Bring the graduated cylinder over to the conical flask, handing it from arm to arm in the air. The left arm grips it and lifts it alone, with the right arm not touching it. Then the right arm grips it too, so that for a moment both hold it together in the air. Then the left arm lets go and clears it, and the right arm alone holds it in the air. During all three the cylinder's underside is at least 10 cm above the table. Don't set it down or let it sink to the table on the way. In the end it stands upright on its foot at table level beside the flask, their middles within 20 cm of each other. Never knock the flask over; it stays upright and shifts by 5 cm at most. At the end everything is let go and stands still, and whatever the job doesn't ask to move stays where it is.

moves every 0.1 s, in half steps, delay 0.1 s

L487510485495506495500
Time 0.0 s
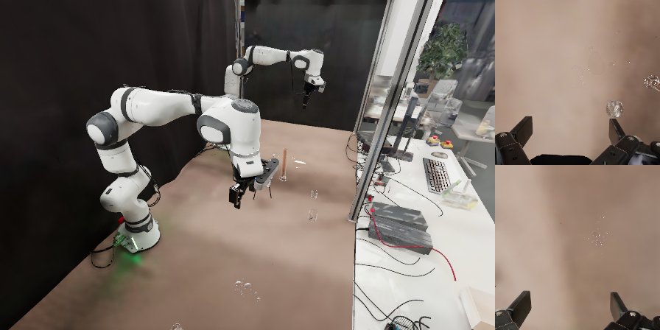C534 R499646408498600508447506416088e389589447 L598649645493599508465505407088e493591690

L474520470490514492500
L455534453485522486500
L434540445481528484500
L425536449481528484500
L419536451481528484500
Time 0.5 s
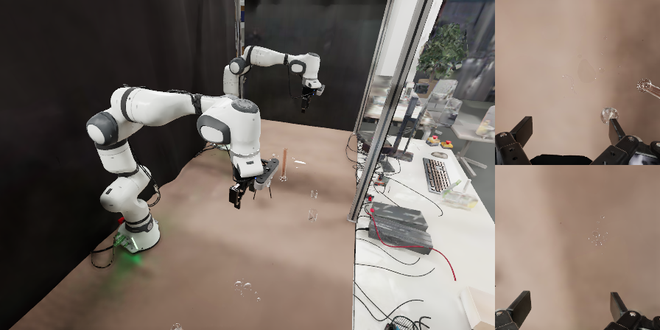C534 R499646408498600508447506416088e389589447 L596654637499600502456501410088e488590691

L419536451479526483500
L421538450479526483500
L419540447479526483500
L420542445479528483500
L422540446479528483500
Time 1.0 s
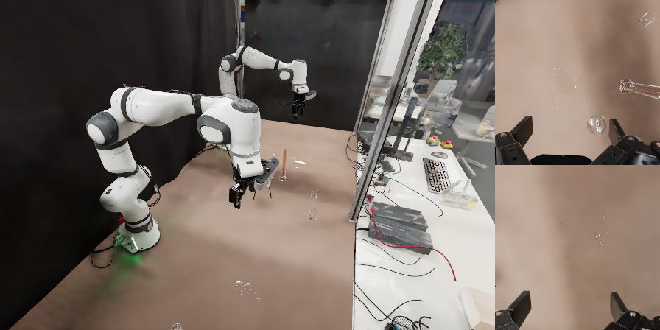C534 R499646408498600508447506416088e389589447 L584662625508599489441496419088e475587695

L424540446478528481500
L424538446478528481500
L425538449480526481500
L426538447480526481500
L428538445480528481500
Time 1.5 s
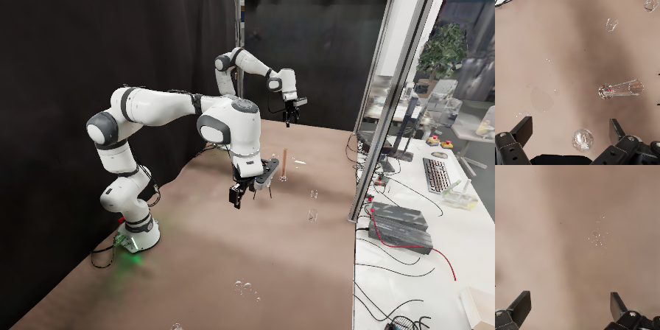C534 R499646408498600508447506416088e389589447 L573672613516596475428494431088e467586698

L432538446479528483500
L436540447479528483500
L440540446479526483500
L446538449479524483500
L459526464485518486500
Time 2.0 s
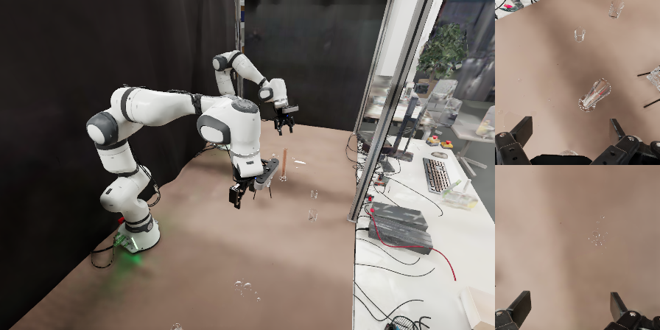C534 R499646408498600508447506416088e389589447 L562681601519590461416494446088e464586700

L470524471487518487500
L482522471486518489500
L486522470486518489500
L490524473488516489500
L493522476490514492500
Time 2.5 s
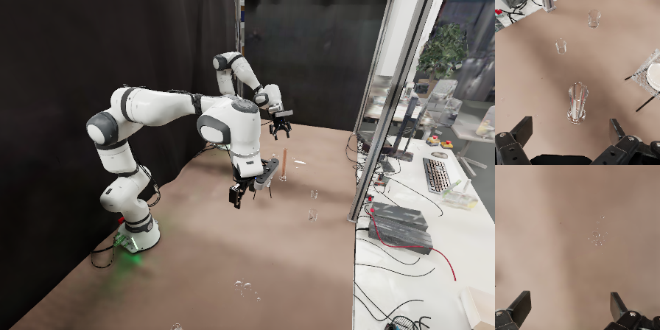C534 R499646408498600508447506416088e389589447 L557686595521584451410497456088e466586700

L496516483493510494500
L499512485493508494500
L501510486493508494500
L501510484492508492500
L501512484492508492500
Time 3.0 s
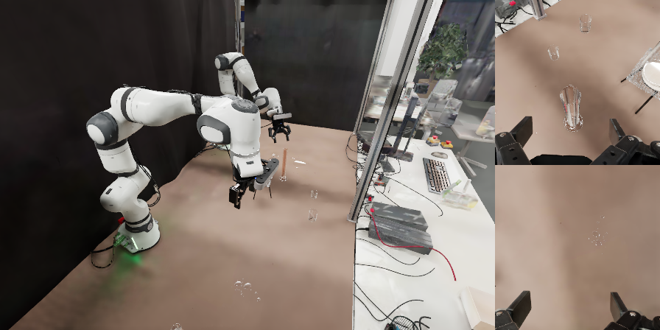C534 R499646408498600508447506416088e389589447 L556689592520581446407498462088e469586699

L501512484493508492500
L503508486495506495500
L505502489
L506496491
L506492491
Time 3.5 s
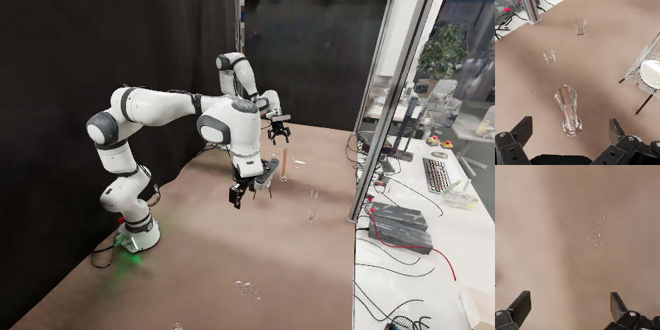C534 R499646408498600508447506416088e389589447 L555692591520580443406499466088e472586697

L506492491
L506494491
L504496493
L503500495
hold
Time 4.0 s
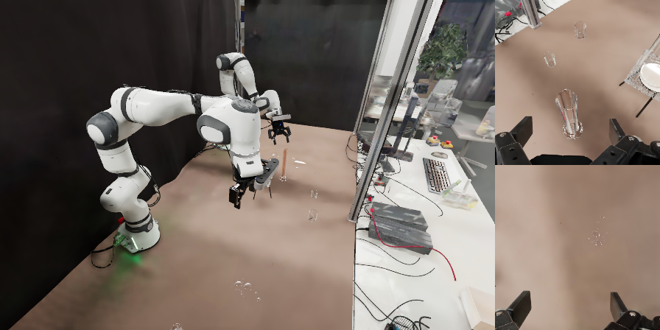C534 R499646408498600508447506416088e389589447 L556691590521579442406500466088e472586697

hold
hold
hold
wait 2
L506514489
L513530478
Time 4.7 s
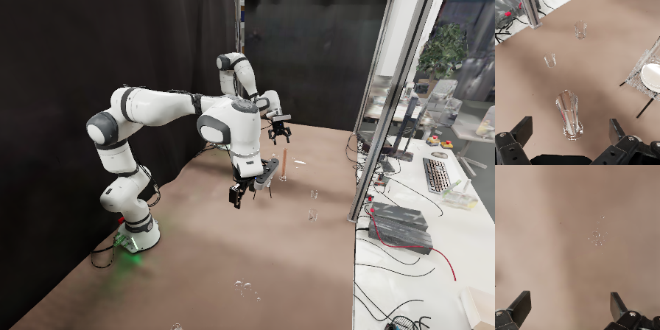C534 R499646408498600508447506416088e389589447 L556691590521579442406500466088e473587696

L517542469
L520548464
L522546466
L521534472
L517526477
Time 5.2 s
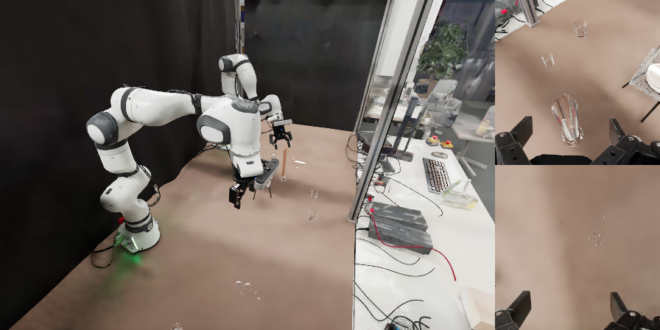C534 R499646408498600508447506416088e389589447 L558698585521579442406500466088e477588689

L514518483
L511514486
L509512488
L506508491
L506508491
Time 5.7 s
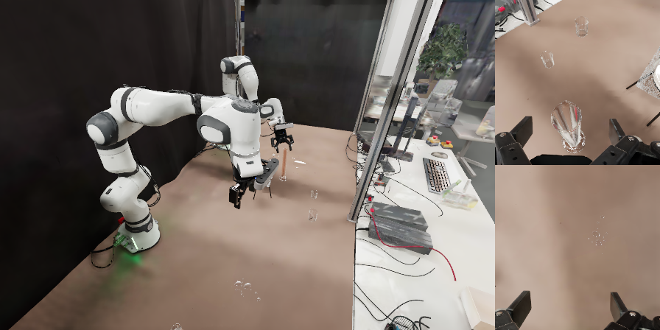C534 R499646408498600508447506416088e389589447 L560702582521579442406500466088e481589683

L506510489
L506508491
L506508493
L503506495
L503502497
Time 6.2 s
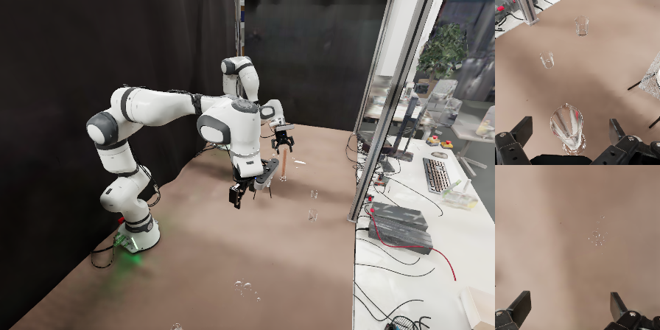C534 R499646408498600508447506416088e389589447 L561704581521579442406500466088e482590681

L501500496500500500460
L500498498500500500460
L500498498500500500460
L500500500500500500460
L500500500500500500460
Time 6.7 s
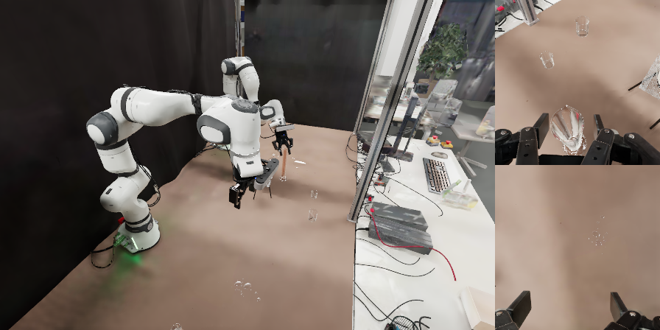C534 R499646408498600508447506416088e389589447 L561704581521579442406500466050e482590681

L500500500500500500460
L500500500500500500470
L500500500500500500470
L500500500500500500470
hold
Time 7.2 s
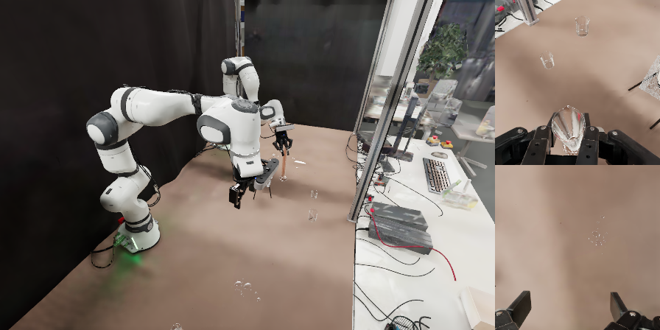C534 R499646408498600508447506416088e389589447 L561704581521579442406500466030e482590681

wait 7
L500486500
L500472500
R501502513501494494500 L500442500
R501504525503486488500 L498412500
R502504527503486488500 L497412505
R498502545504480482500 L492402510
R495500558505478479500 L484400515499504504490
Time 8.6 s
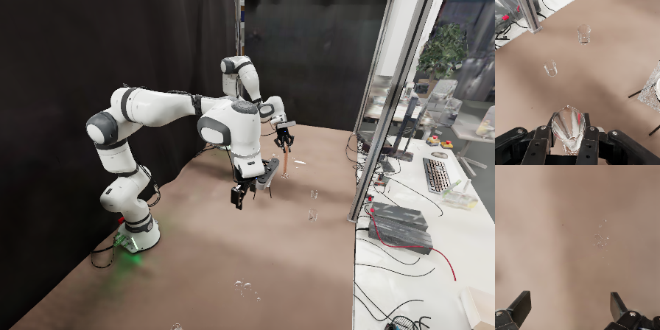C534 R500647409500600508451507413088e388588447 L563695578523579442406502466031e480589684

R491500570506474475500 L480398518501508506490
R487500561507478479500 L479418520501506506490
R485502568507478479500 L478414516499508504490
R488504575507476477500 L477412511502510502490
R491506586506474475500 L478402505502512502490
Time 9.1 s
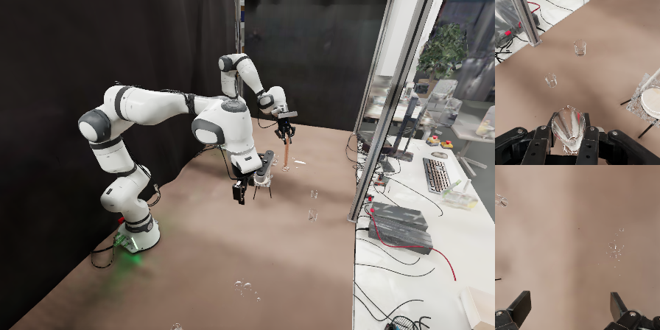C534 R501648417510599510464513408088e380587450 L562680577520578441405501470031e476587692

R488504573504478480500 L482418506502508502490
R488504575505478479500 L484416507503508503490
R489502577507476477500 L484414509503510503490
R492504584508474475500 L482406506503510503490
R489502569505480479500 L486420509503508503490
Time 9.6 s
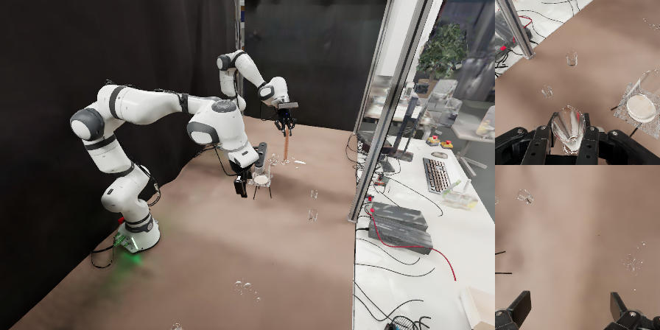C534 R502650430519597514479518404088e372586452 L560665575515577439403501477031e473587697

R488502573505480479500 L483420504505508503490
R487502577505476477500 L478420497505508503490
R489504586508474475500 L475414490506510501490
R489502569507478479500 L480430496506506501490
R488502571505478479500 L476436487506506501490
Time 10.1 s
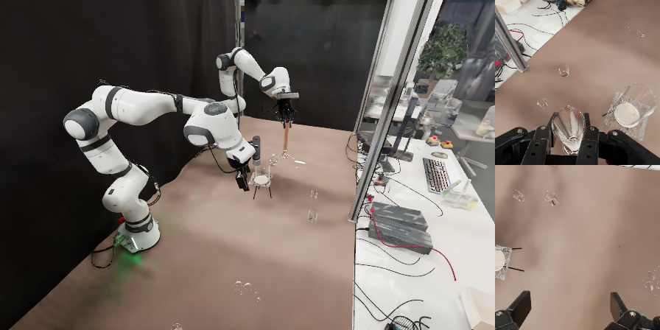C534 R502652442528594520495522402088e365586453 L558650571510577437401500484031e471586699

R489500576505476477500 L472440477506508501490
R492502584506474475500 L467438466508510502490
R489500569504480480500 L475452472508506502490
R489500569505480479500 L476462460508506502490
R494498572507478477500 L474470449508506502490
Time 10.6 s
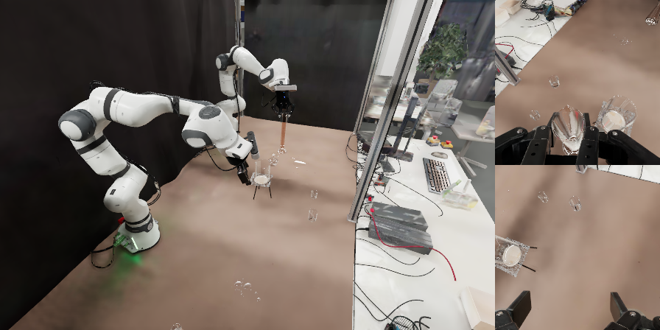C534 R502654455535590525511523403088e360587453 L551638564506576436400500491031e471586697

R496500581508474475500 L467472437508508502490
R494498566506480481500 L475480447508506502490
R496498567505480479500 L474484443508506500490
R501496570505478477500 L470488440508506500490
R503498579506474475500 L464486431508508500490
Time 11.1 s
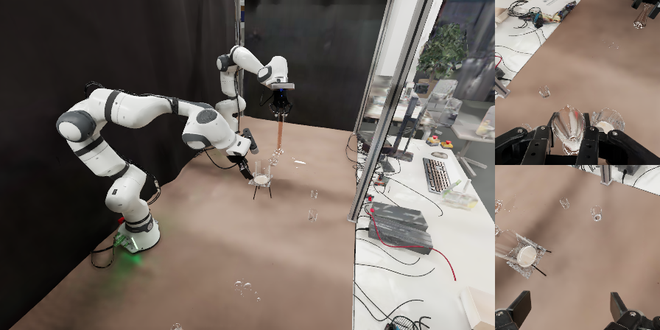C534 R504655467541585532527523406088e357587452 L545633553502577436400500497031e474587692

R500498564506480481500 L473490445506506501490
R503498562507478479500 L472492443506506501490
R509496563507478477500 L472496441508506500490
R515498571506474475500 L464498431508508500490
R512500558504480480500 L474498443508506500490
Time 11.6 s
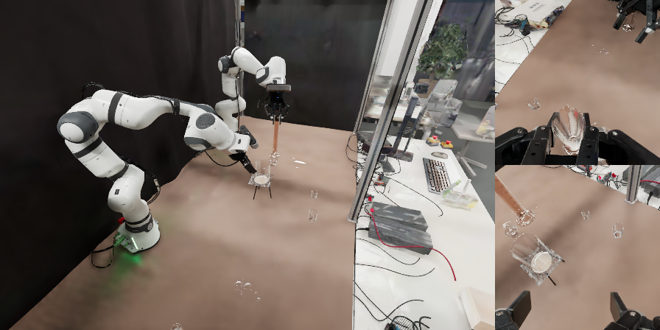C534 R506656479546579540543520412088e358587451 L537632540497577436400500504031e477588685

R518504559504480480500 L473498439506506499490
R525504561506478481500 L473500437506506499490
R534506569507476479500 L466498429506508499490
R531506554504480482500 L476498443508506500490
R534504550504480482500 L475498439508506500490
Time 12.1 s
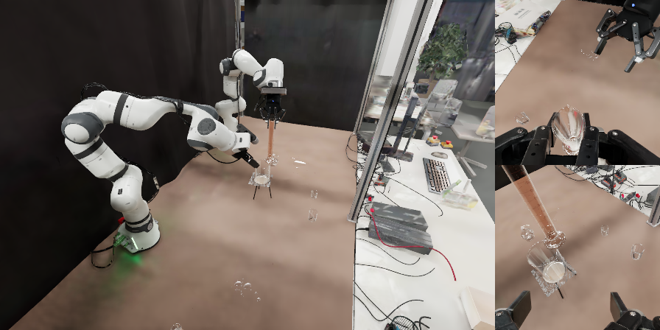C534 R508657491548573549557516420088e361587449 L529632527493576436401500511031e481591676

R538500551505478479500 L473498435508506500490
R541496554505476477500 L468498430506506499490
R537496545504482480500 L476498441506504499490
R538496541504482480500 L480498444507504497490
R536494539504482480500 L486498454507506497490
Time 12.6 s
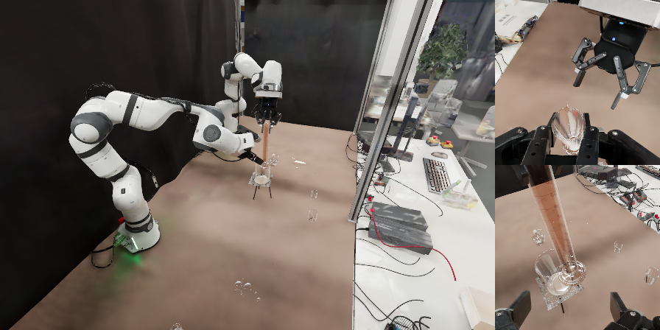C534 R512659499548567557569511429088e368586449 L522632515488577437402499518031e484595667

R535494534504480480500 L489496459507506497490
R532494532504482482500 L492496463507504497490
R525492526503486486500 L498498473507502497490
R523490524505488489500 L498498479507502497490
R519490525505488489500 L500498484507500497490
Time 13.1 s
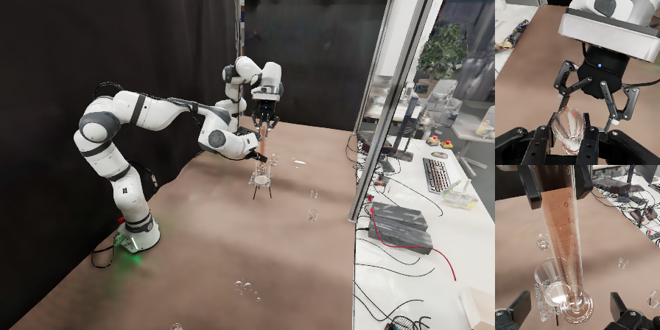C534 R516660504548562562577504436088e373586450 L518632507485577438403499523031e486599660

R519490525505488489500 L499496487507500497490
R520492523504488491500 L499496487507500497490
R518492520506490491500 L500498490507500497490
R518490520506494493500 L505498495507498497490
R518492520505496495500 L508500500505498497490
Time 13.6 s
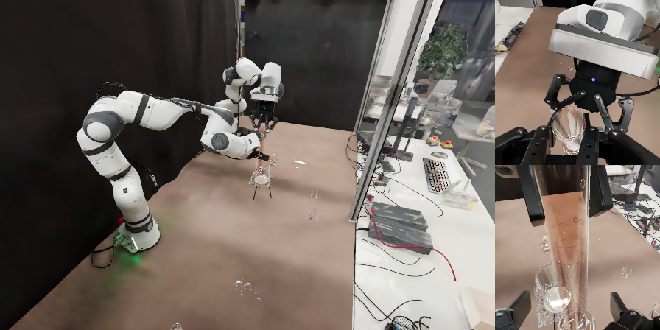C534 R517660507547559566581501441088e376586451 L516632503483577438403499526031e487602656

R517490518 L509500504507496497490
R513490515 L509500506507496497490
R512490511 L509498506507496497490
R510490508 L507498506505496497490
R510490508 L505498503
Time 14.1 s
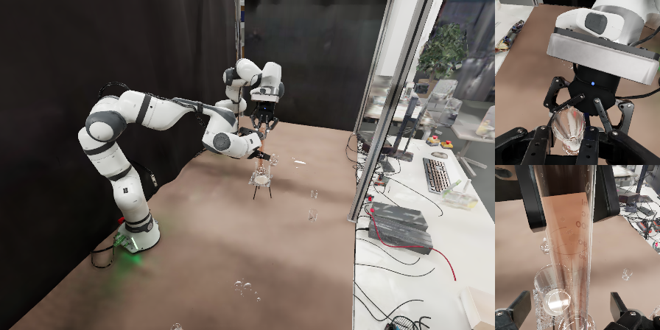C534 R518660508547559566581501442088e377586452 L517632503484578439403500525031e488603655

R508490508
R508492508
R505496505
R503498503
hold
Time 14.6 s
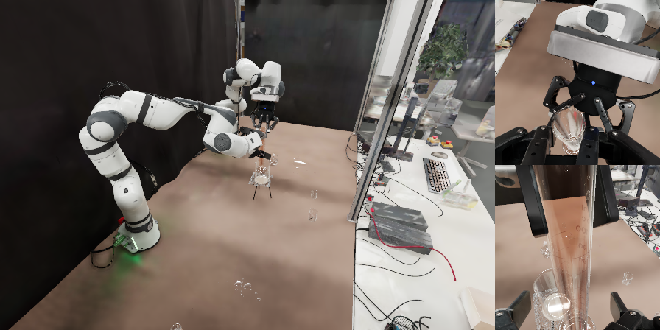C534 R519659509547557567582500442088e378587452 L517632504485579440403500524031e488603655

hold
hold
hold
R498500500500500500460
R498500500500500500460
R498500500500500500460
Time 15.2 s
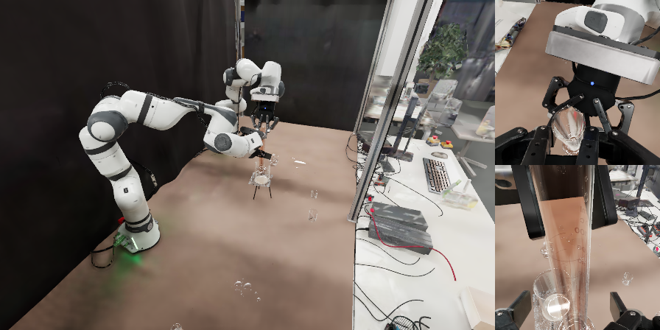C534 R520659509547557568582501442080e378587452 L517632504485579440403500524031e488603655

R498500500500500500460
R498500500500500500460
R498500500500500500460
R498500500500500500462
R498500502500500500470
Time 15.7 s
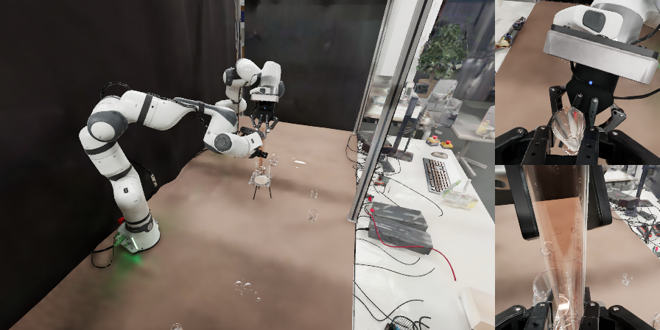C534 R520659509547557567582500442030e378587452 L517632504485579440403499524031e488603655

R498500502500500500470
R498500502500500500470
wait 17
R498500502
R496500501
R495500503 L502500500500500500540
R495500503 L502500500500500500540
R495500503 L502500500500500500540
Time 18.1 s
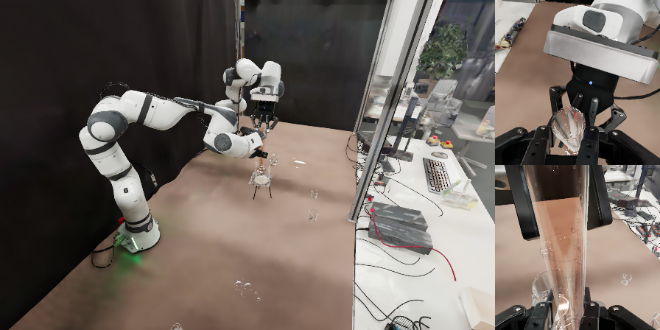C534 R520659509548557567582500442030e378587452 L517631503485578440403500524035e488603655

L495506503502500502530
R501496494 L487508505503502503518
R505492489 L483508504503502505505
R506490489 L483508504503502505500
R506492489 L483508504503502505500
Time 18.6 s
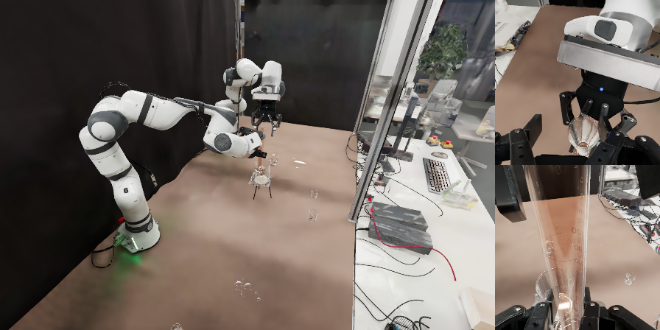C534 R519660510547557568582501443030e378587452 L519631503487578438403502523070e488603655

R504494491 L485508505
R503496495 L489506504
L493504503
L497502503
hold
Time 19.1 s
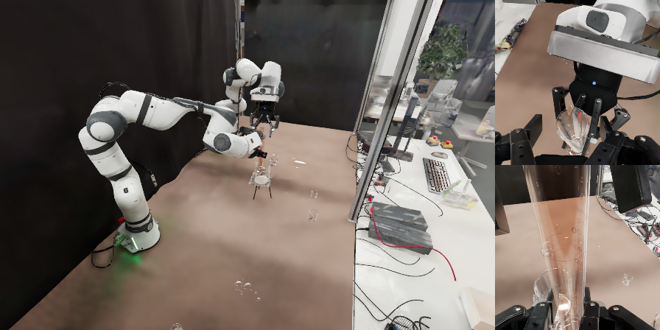C534 R519659509548556568582500442030e378587452 L517632503485578440403501524070e488603655

L503482515502500502519
L508466528500500500519
R498502489 L512444546500500500517
R492504480 L516426557
R491504475 L514432556
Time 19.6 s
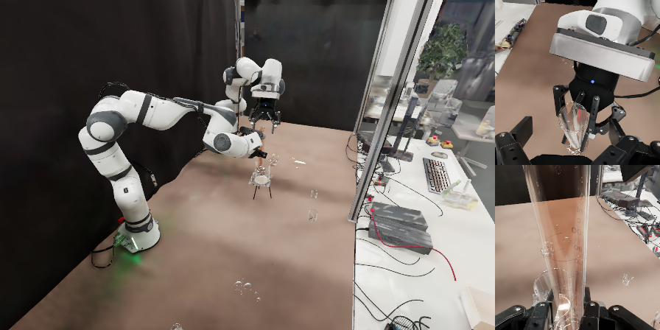C534 R519659509548556567581501442030e377587451 L518628506484578440403499524088e487601657

R478510452 L514434556
R464514433 L513440554
R461514436 L509456541
R452514428498498500490 L510468531
R447514425 L507478522
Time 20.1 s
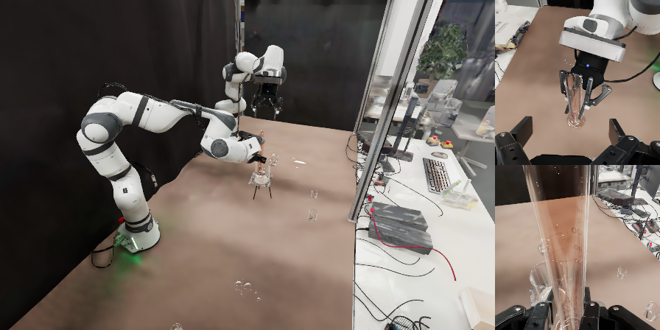C534 R518660499549556567580501441030e375586449 L520615516485578440403499524088e486597663

R444516418496500501490 L506482518
R451514436 L507486514
R451514434498502500490 L506490510
R450514432498504500490 L507494508
R446518420498504500490 L505496505
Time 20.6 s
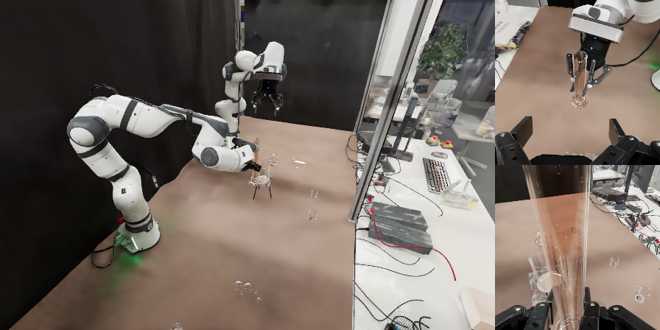C534 R512662486551556566579501438030e368587445 L520613518485578440403499524088e486596665

R455514437 L505496503
R451514434498504500490 L503498503
R452514432496504499490 L503498503
R448516421496506499490
R455512437
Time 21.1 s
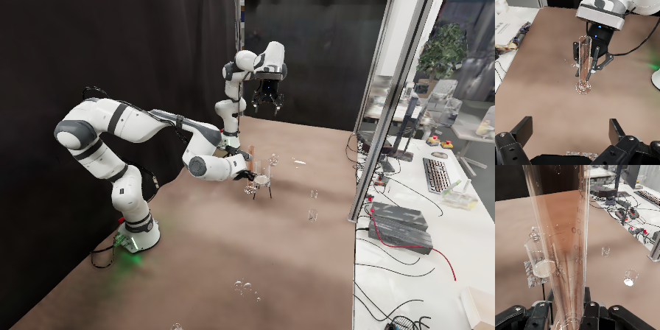C534 R506665472554556563575501434030e361588443 L521612519485578440403500524088e486596665

R451512436498504500490
R449514433498504500490
R445518424498506500490
R454514441
R450514440498504500490
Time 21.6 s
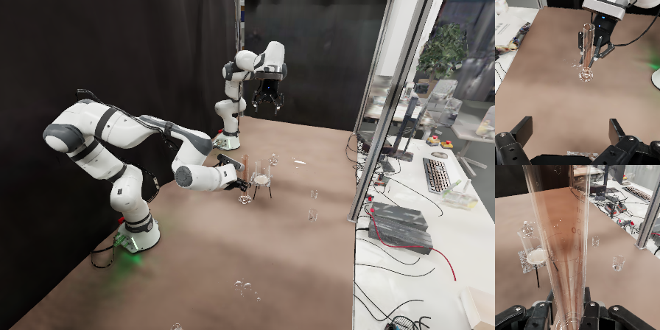C534 R500667458558556559571501430030e354589441 L521612519485578440403500525088e486596665

R449514435498504500490
R445516426496504499490
R453512443
R452514440498504500490
R450516438498504500490
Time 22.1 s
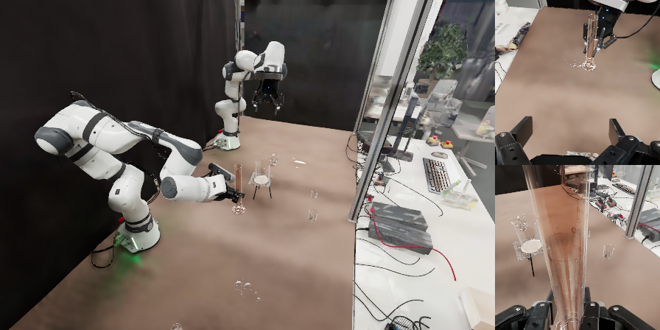C534 R493670445560556556567501426030e348591441 L521612519485578440403500525088e486596665

R444520428498506500490
R453514445
R449514444498504500490
R447516441498504500490
R443520432498506500490
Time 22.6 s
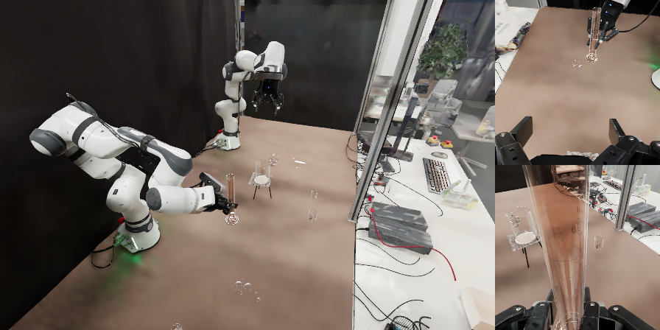C534 R486673433563557553564502423030e343592441 L521612519484578440403500525088e486596665

R452514446
R449516446498506498490
R447518443496506499490
R440522436496506499490
R450516450
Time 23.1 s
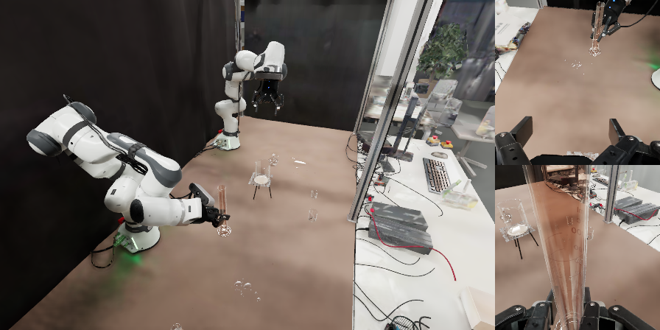C534 R478677420566557549559502419030e340593442 L521612519484578440403500525088e486596665

R448516450498504498490
R447518445498504500490
R440524438498506500490
R449518452
R448522450498506500490
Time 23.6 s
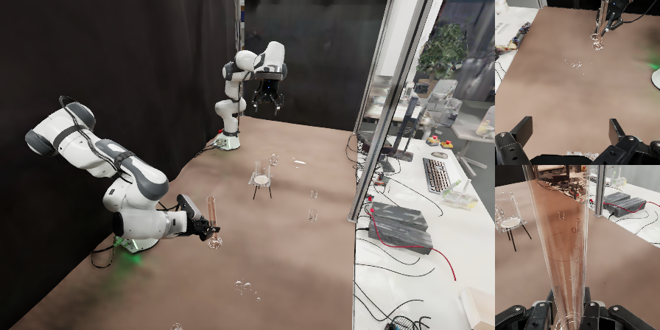C534 R470681408569556546554501416030e338594443 L521612519484578440403500525088e486596665

R446526447498506502490
R438530439498506502490
R449526452
R446528449498504502490
R445534445497504503490
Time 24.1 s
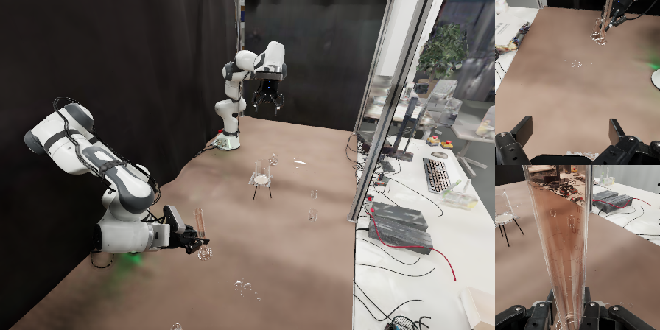C534 R461684398572555542550501413030e336594444 L521612519484578440403500525088e486596665

R437538435497506505490
R449534446497504505490
R445536443496504507490
R444540438496504507490
R435544430496504507490
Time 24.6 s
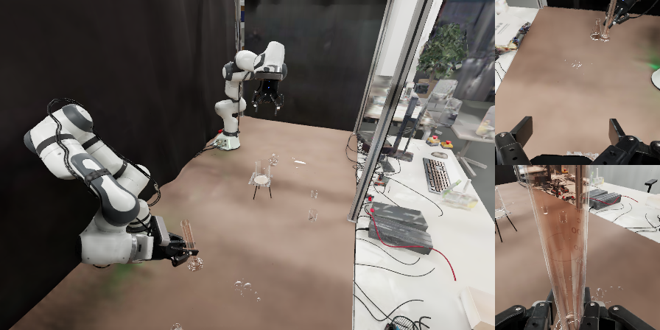C534 R452688389575554538544501410030e335595444 L521612519484578440403500525088e486596665

R445538443496502507490
R443540442496504507490
R442542440496504509490
R435546434496504509490
R446538447496502507490
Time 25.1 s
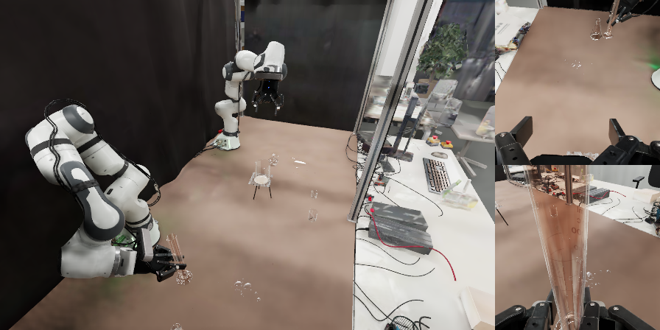C534 R443694378578553533539501408030e338594442 L521612519484578440403500525088e486596665

R447542445496502507490
R449548444496502509490
R446554437498504508490
R458544448498502508490
R462550449498504508490
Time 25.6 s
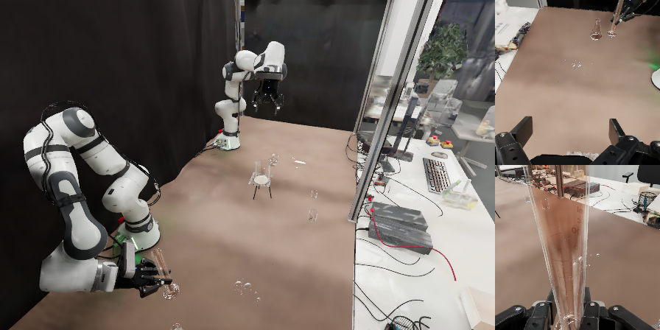C534 R432701369579554529534501406030e341594437 L521612519484578440403500525088e486596665

R465554445496506507490
R462564442497506505490e535506442
R470550450495506505490e524506454
R476556452495508505490
R479560454495510505490
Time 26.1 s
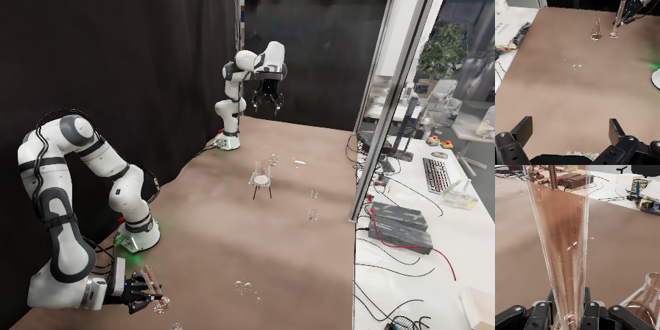C534 R424712362579555527531502405030e344595428 L521612519484578440403500525088e486596665

R483558457495510503490
R489556465496508499490
R495550468495506497490
R496546472495504497490
R499532475495502497490
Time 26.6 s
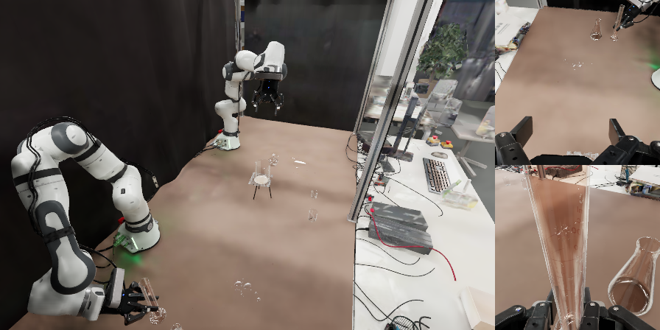C534 R421723358579557521524503403030e341599422 L521612519484578440403500525088e486596665

R500528480
R500524480494498499490
R498524479494496501490
R499522477494496501490
R499522477494498501490
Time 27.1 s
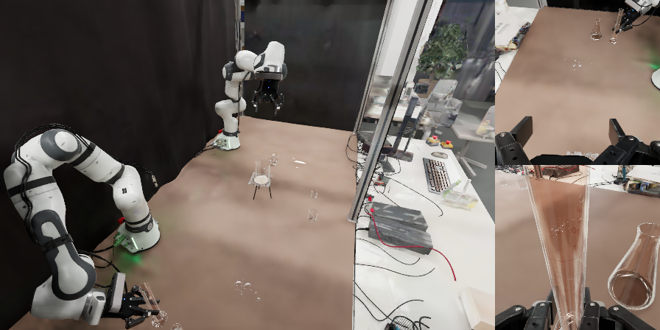C534 R421728358580556521523504403030e336603418 L521612519484578440403500525088e486596665

R499520477494498501490
R498516479492498500490
R498514479492496500490e478522487
R498512479492496500490
R498510479494498501490
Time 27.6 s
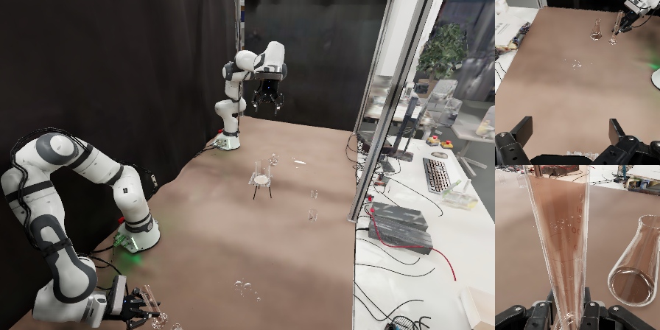C534 R421731358581556521523503403030e335605416 L521612519484578440403500525088e486596665

R498508479494498501490
R497508479493498503490
R497508479493498503490
R497508479493498503490
R497508479493498503490
R497508479493498503490
R497508479493498503490
R497506479493498503515
R497504479493498503515
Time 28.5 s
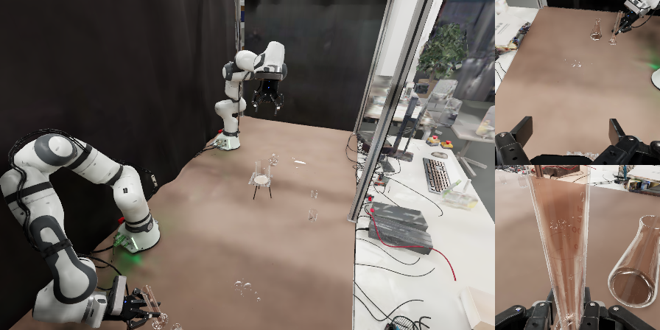C534 R421731358581555521523503403030e334606415 L521612519484578440403500525088e486596665

R497504479493498503540
R498504481495500503535
R499502485496500501524
R498502489498500502512
R500502492
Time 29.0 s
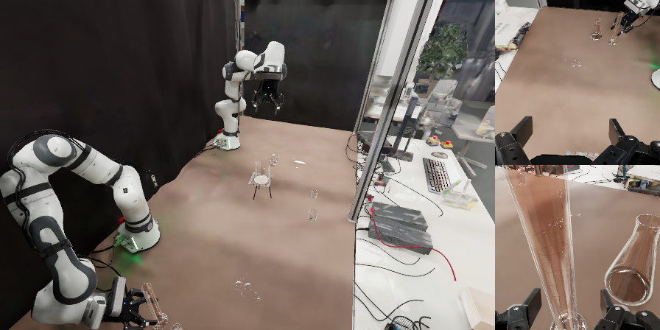C534 R420732356580556520523501403070e333607415 L521612519484578440403500525088e486596665

R501500494
hold
hold
hold
hold
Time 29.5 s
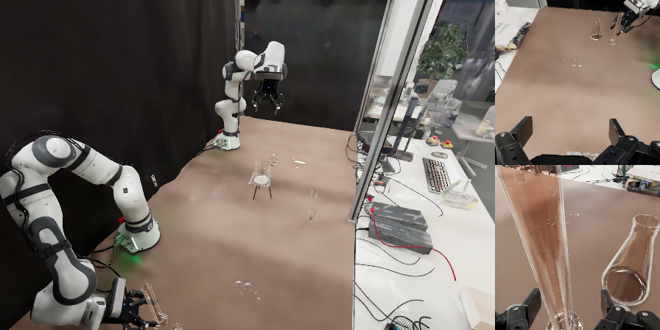C534 R421732355580556520524500403070e333607415 L521612519485578440403500525088e486596665

hold
R488488497500500502518
R477476495500500502518
R453452490500500502518
R433430489502498500506
R418420492
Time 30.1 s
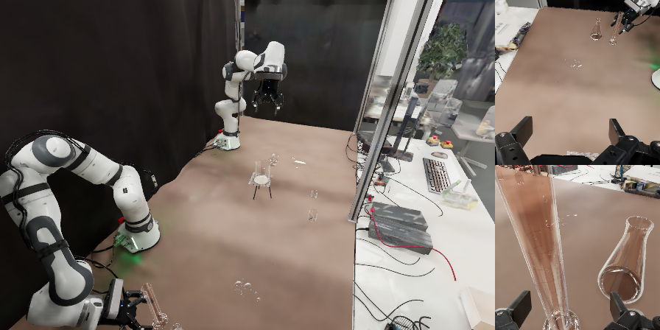C534 R419729353581555519523500403088e333607416 L521612519485578440403500525088e486596665

R413418495
R428432502501498506500
R443446508500498508500
R466468513500498508500
R482482517503498507500e523478524
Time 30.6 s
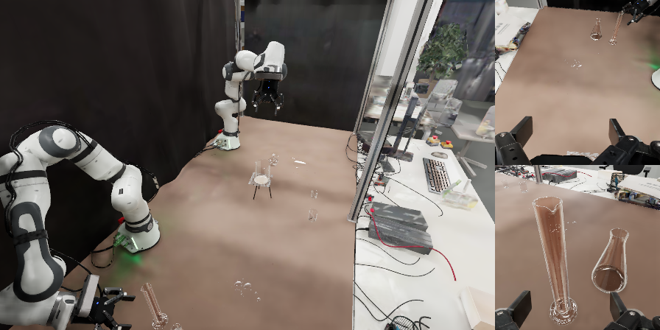C534 R406717349582555519523499403088e334601424 L521612519485578440403500525088e486596665

R490490516503498505500e517484516
R494492517
R492492517
R492492517
R493494515
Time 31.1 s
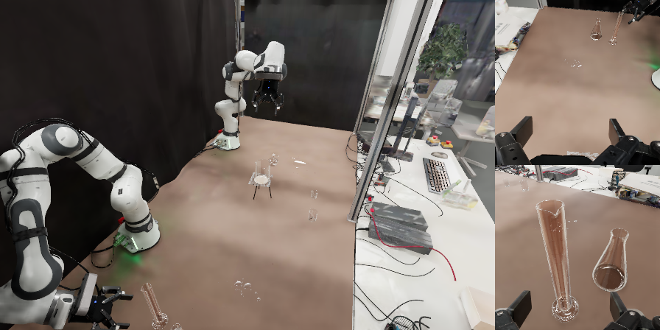C534 R405716349581556519523500403088e335600425 L521612519485578440403500525088e486596665

R493498513
R495502511
R498502508
hold
hold
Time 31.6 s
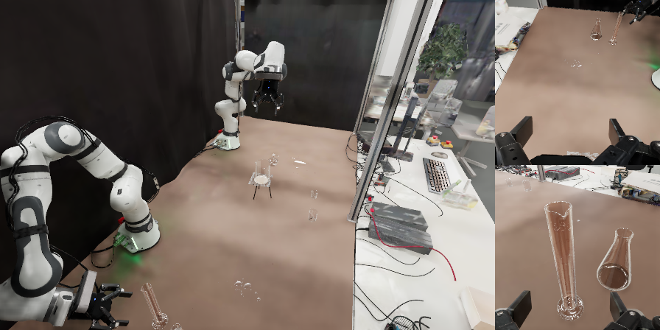C534 R404715351580557520524501403088e337599426 L521612519485578440403500525088e486596665

hold
R503498497
R503498497
R503498497
R503498497
R503498497
R503498497
R503498497
R503498497
R503498497
R503498497
R503498497
R503498497
hold
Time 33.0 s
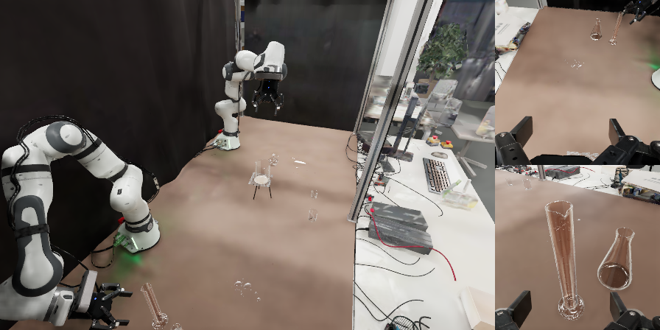C534 R404715351580557520524501403088e337598427 L521612519485578440403500525088e486596665

hold
hold
hold
hold
hold
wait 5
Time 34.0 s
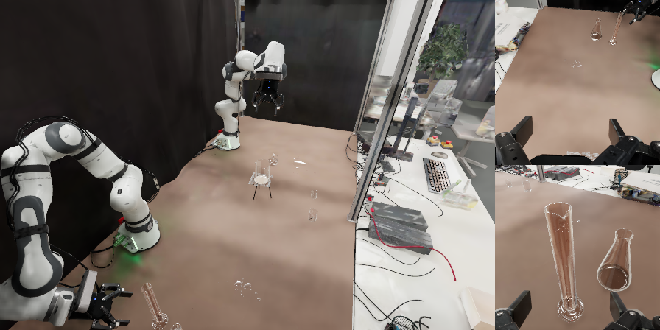C534 R405715351580556520524501403088e337599427 L521612519485578440403500525088e486596665

hold
hold
hold
hold
hold
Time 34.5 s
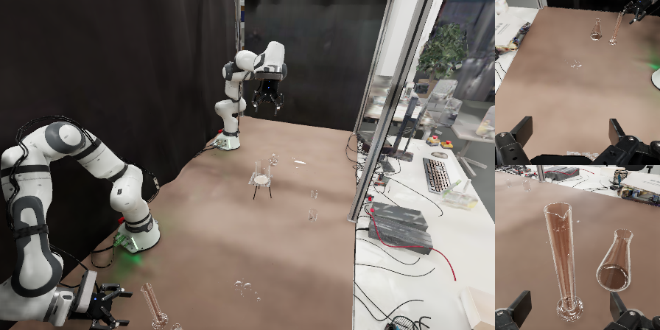C534 R405715351580556520524501403088e337599427 L521612519485578440403500525088e486596665

done
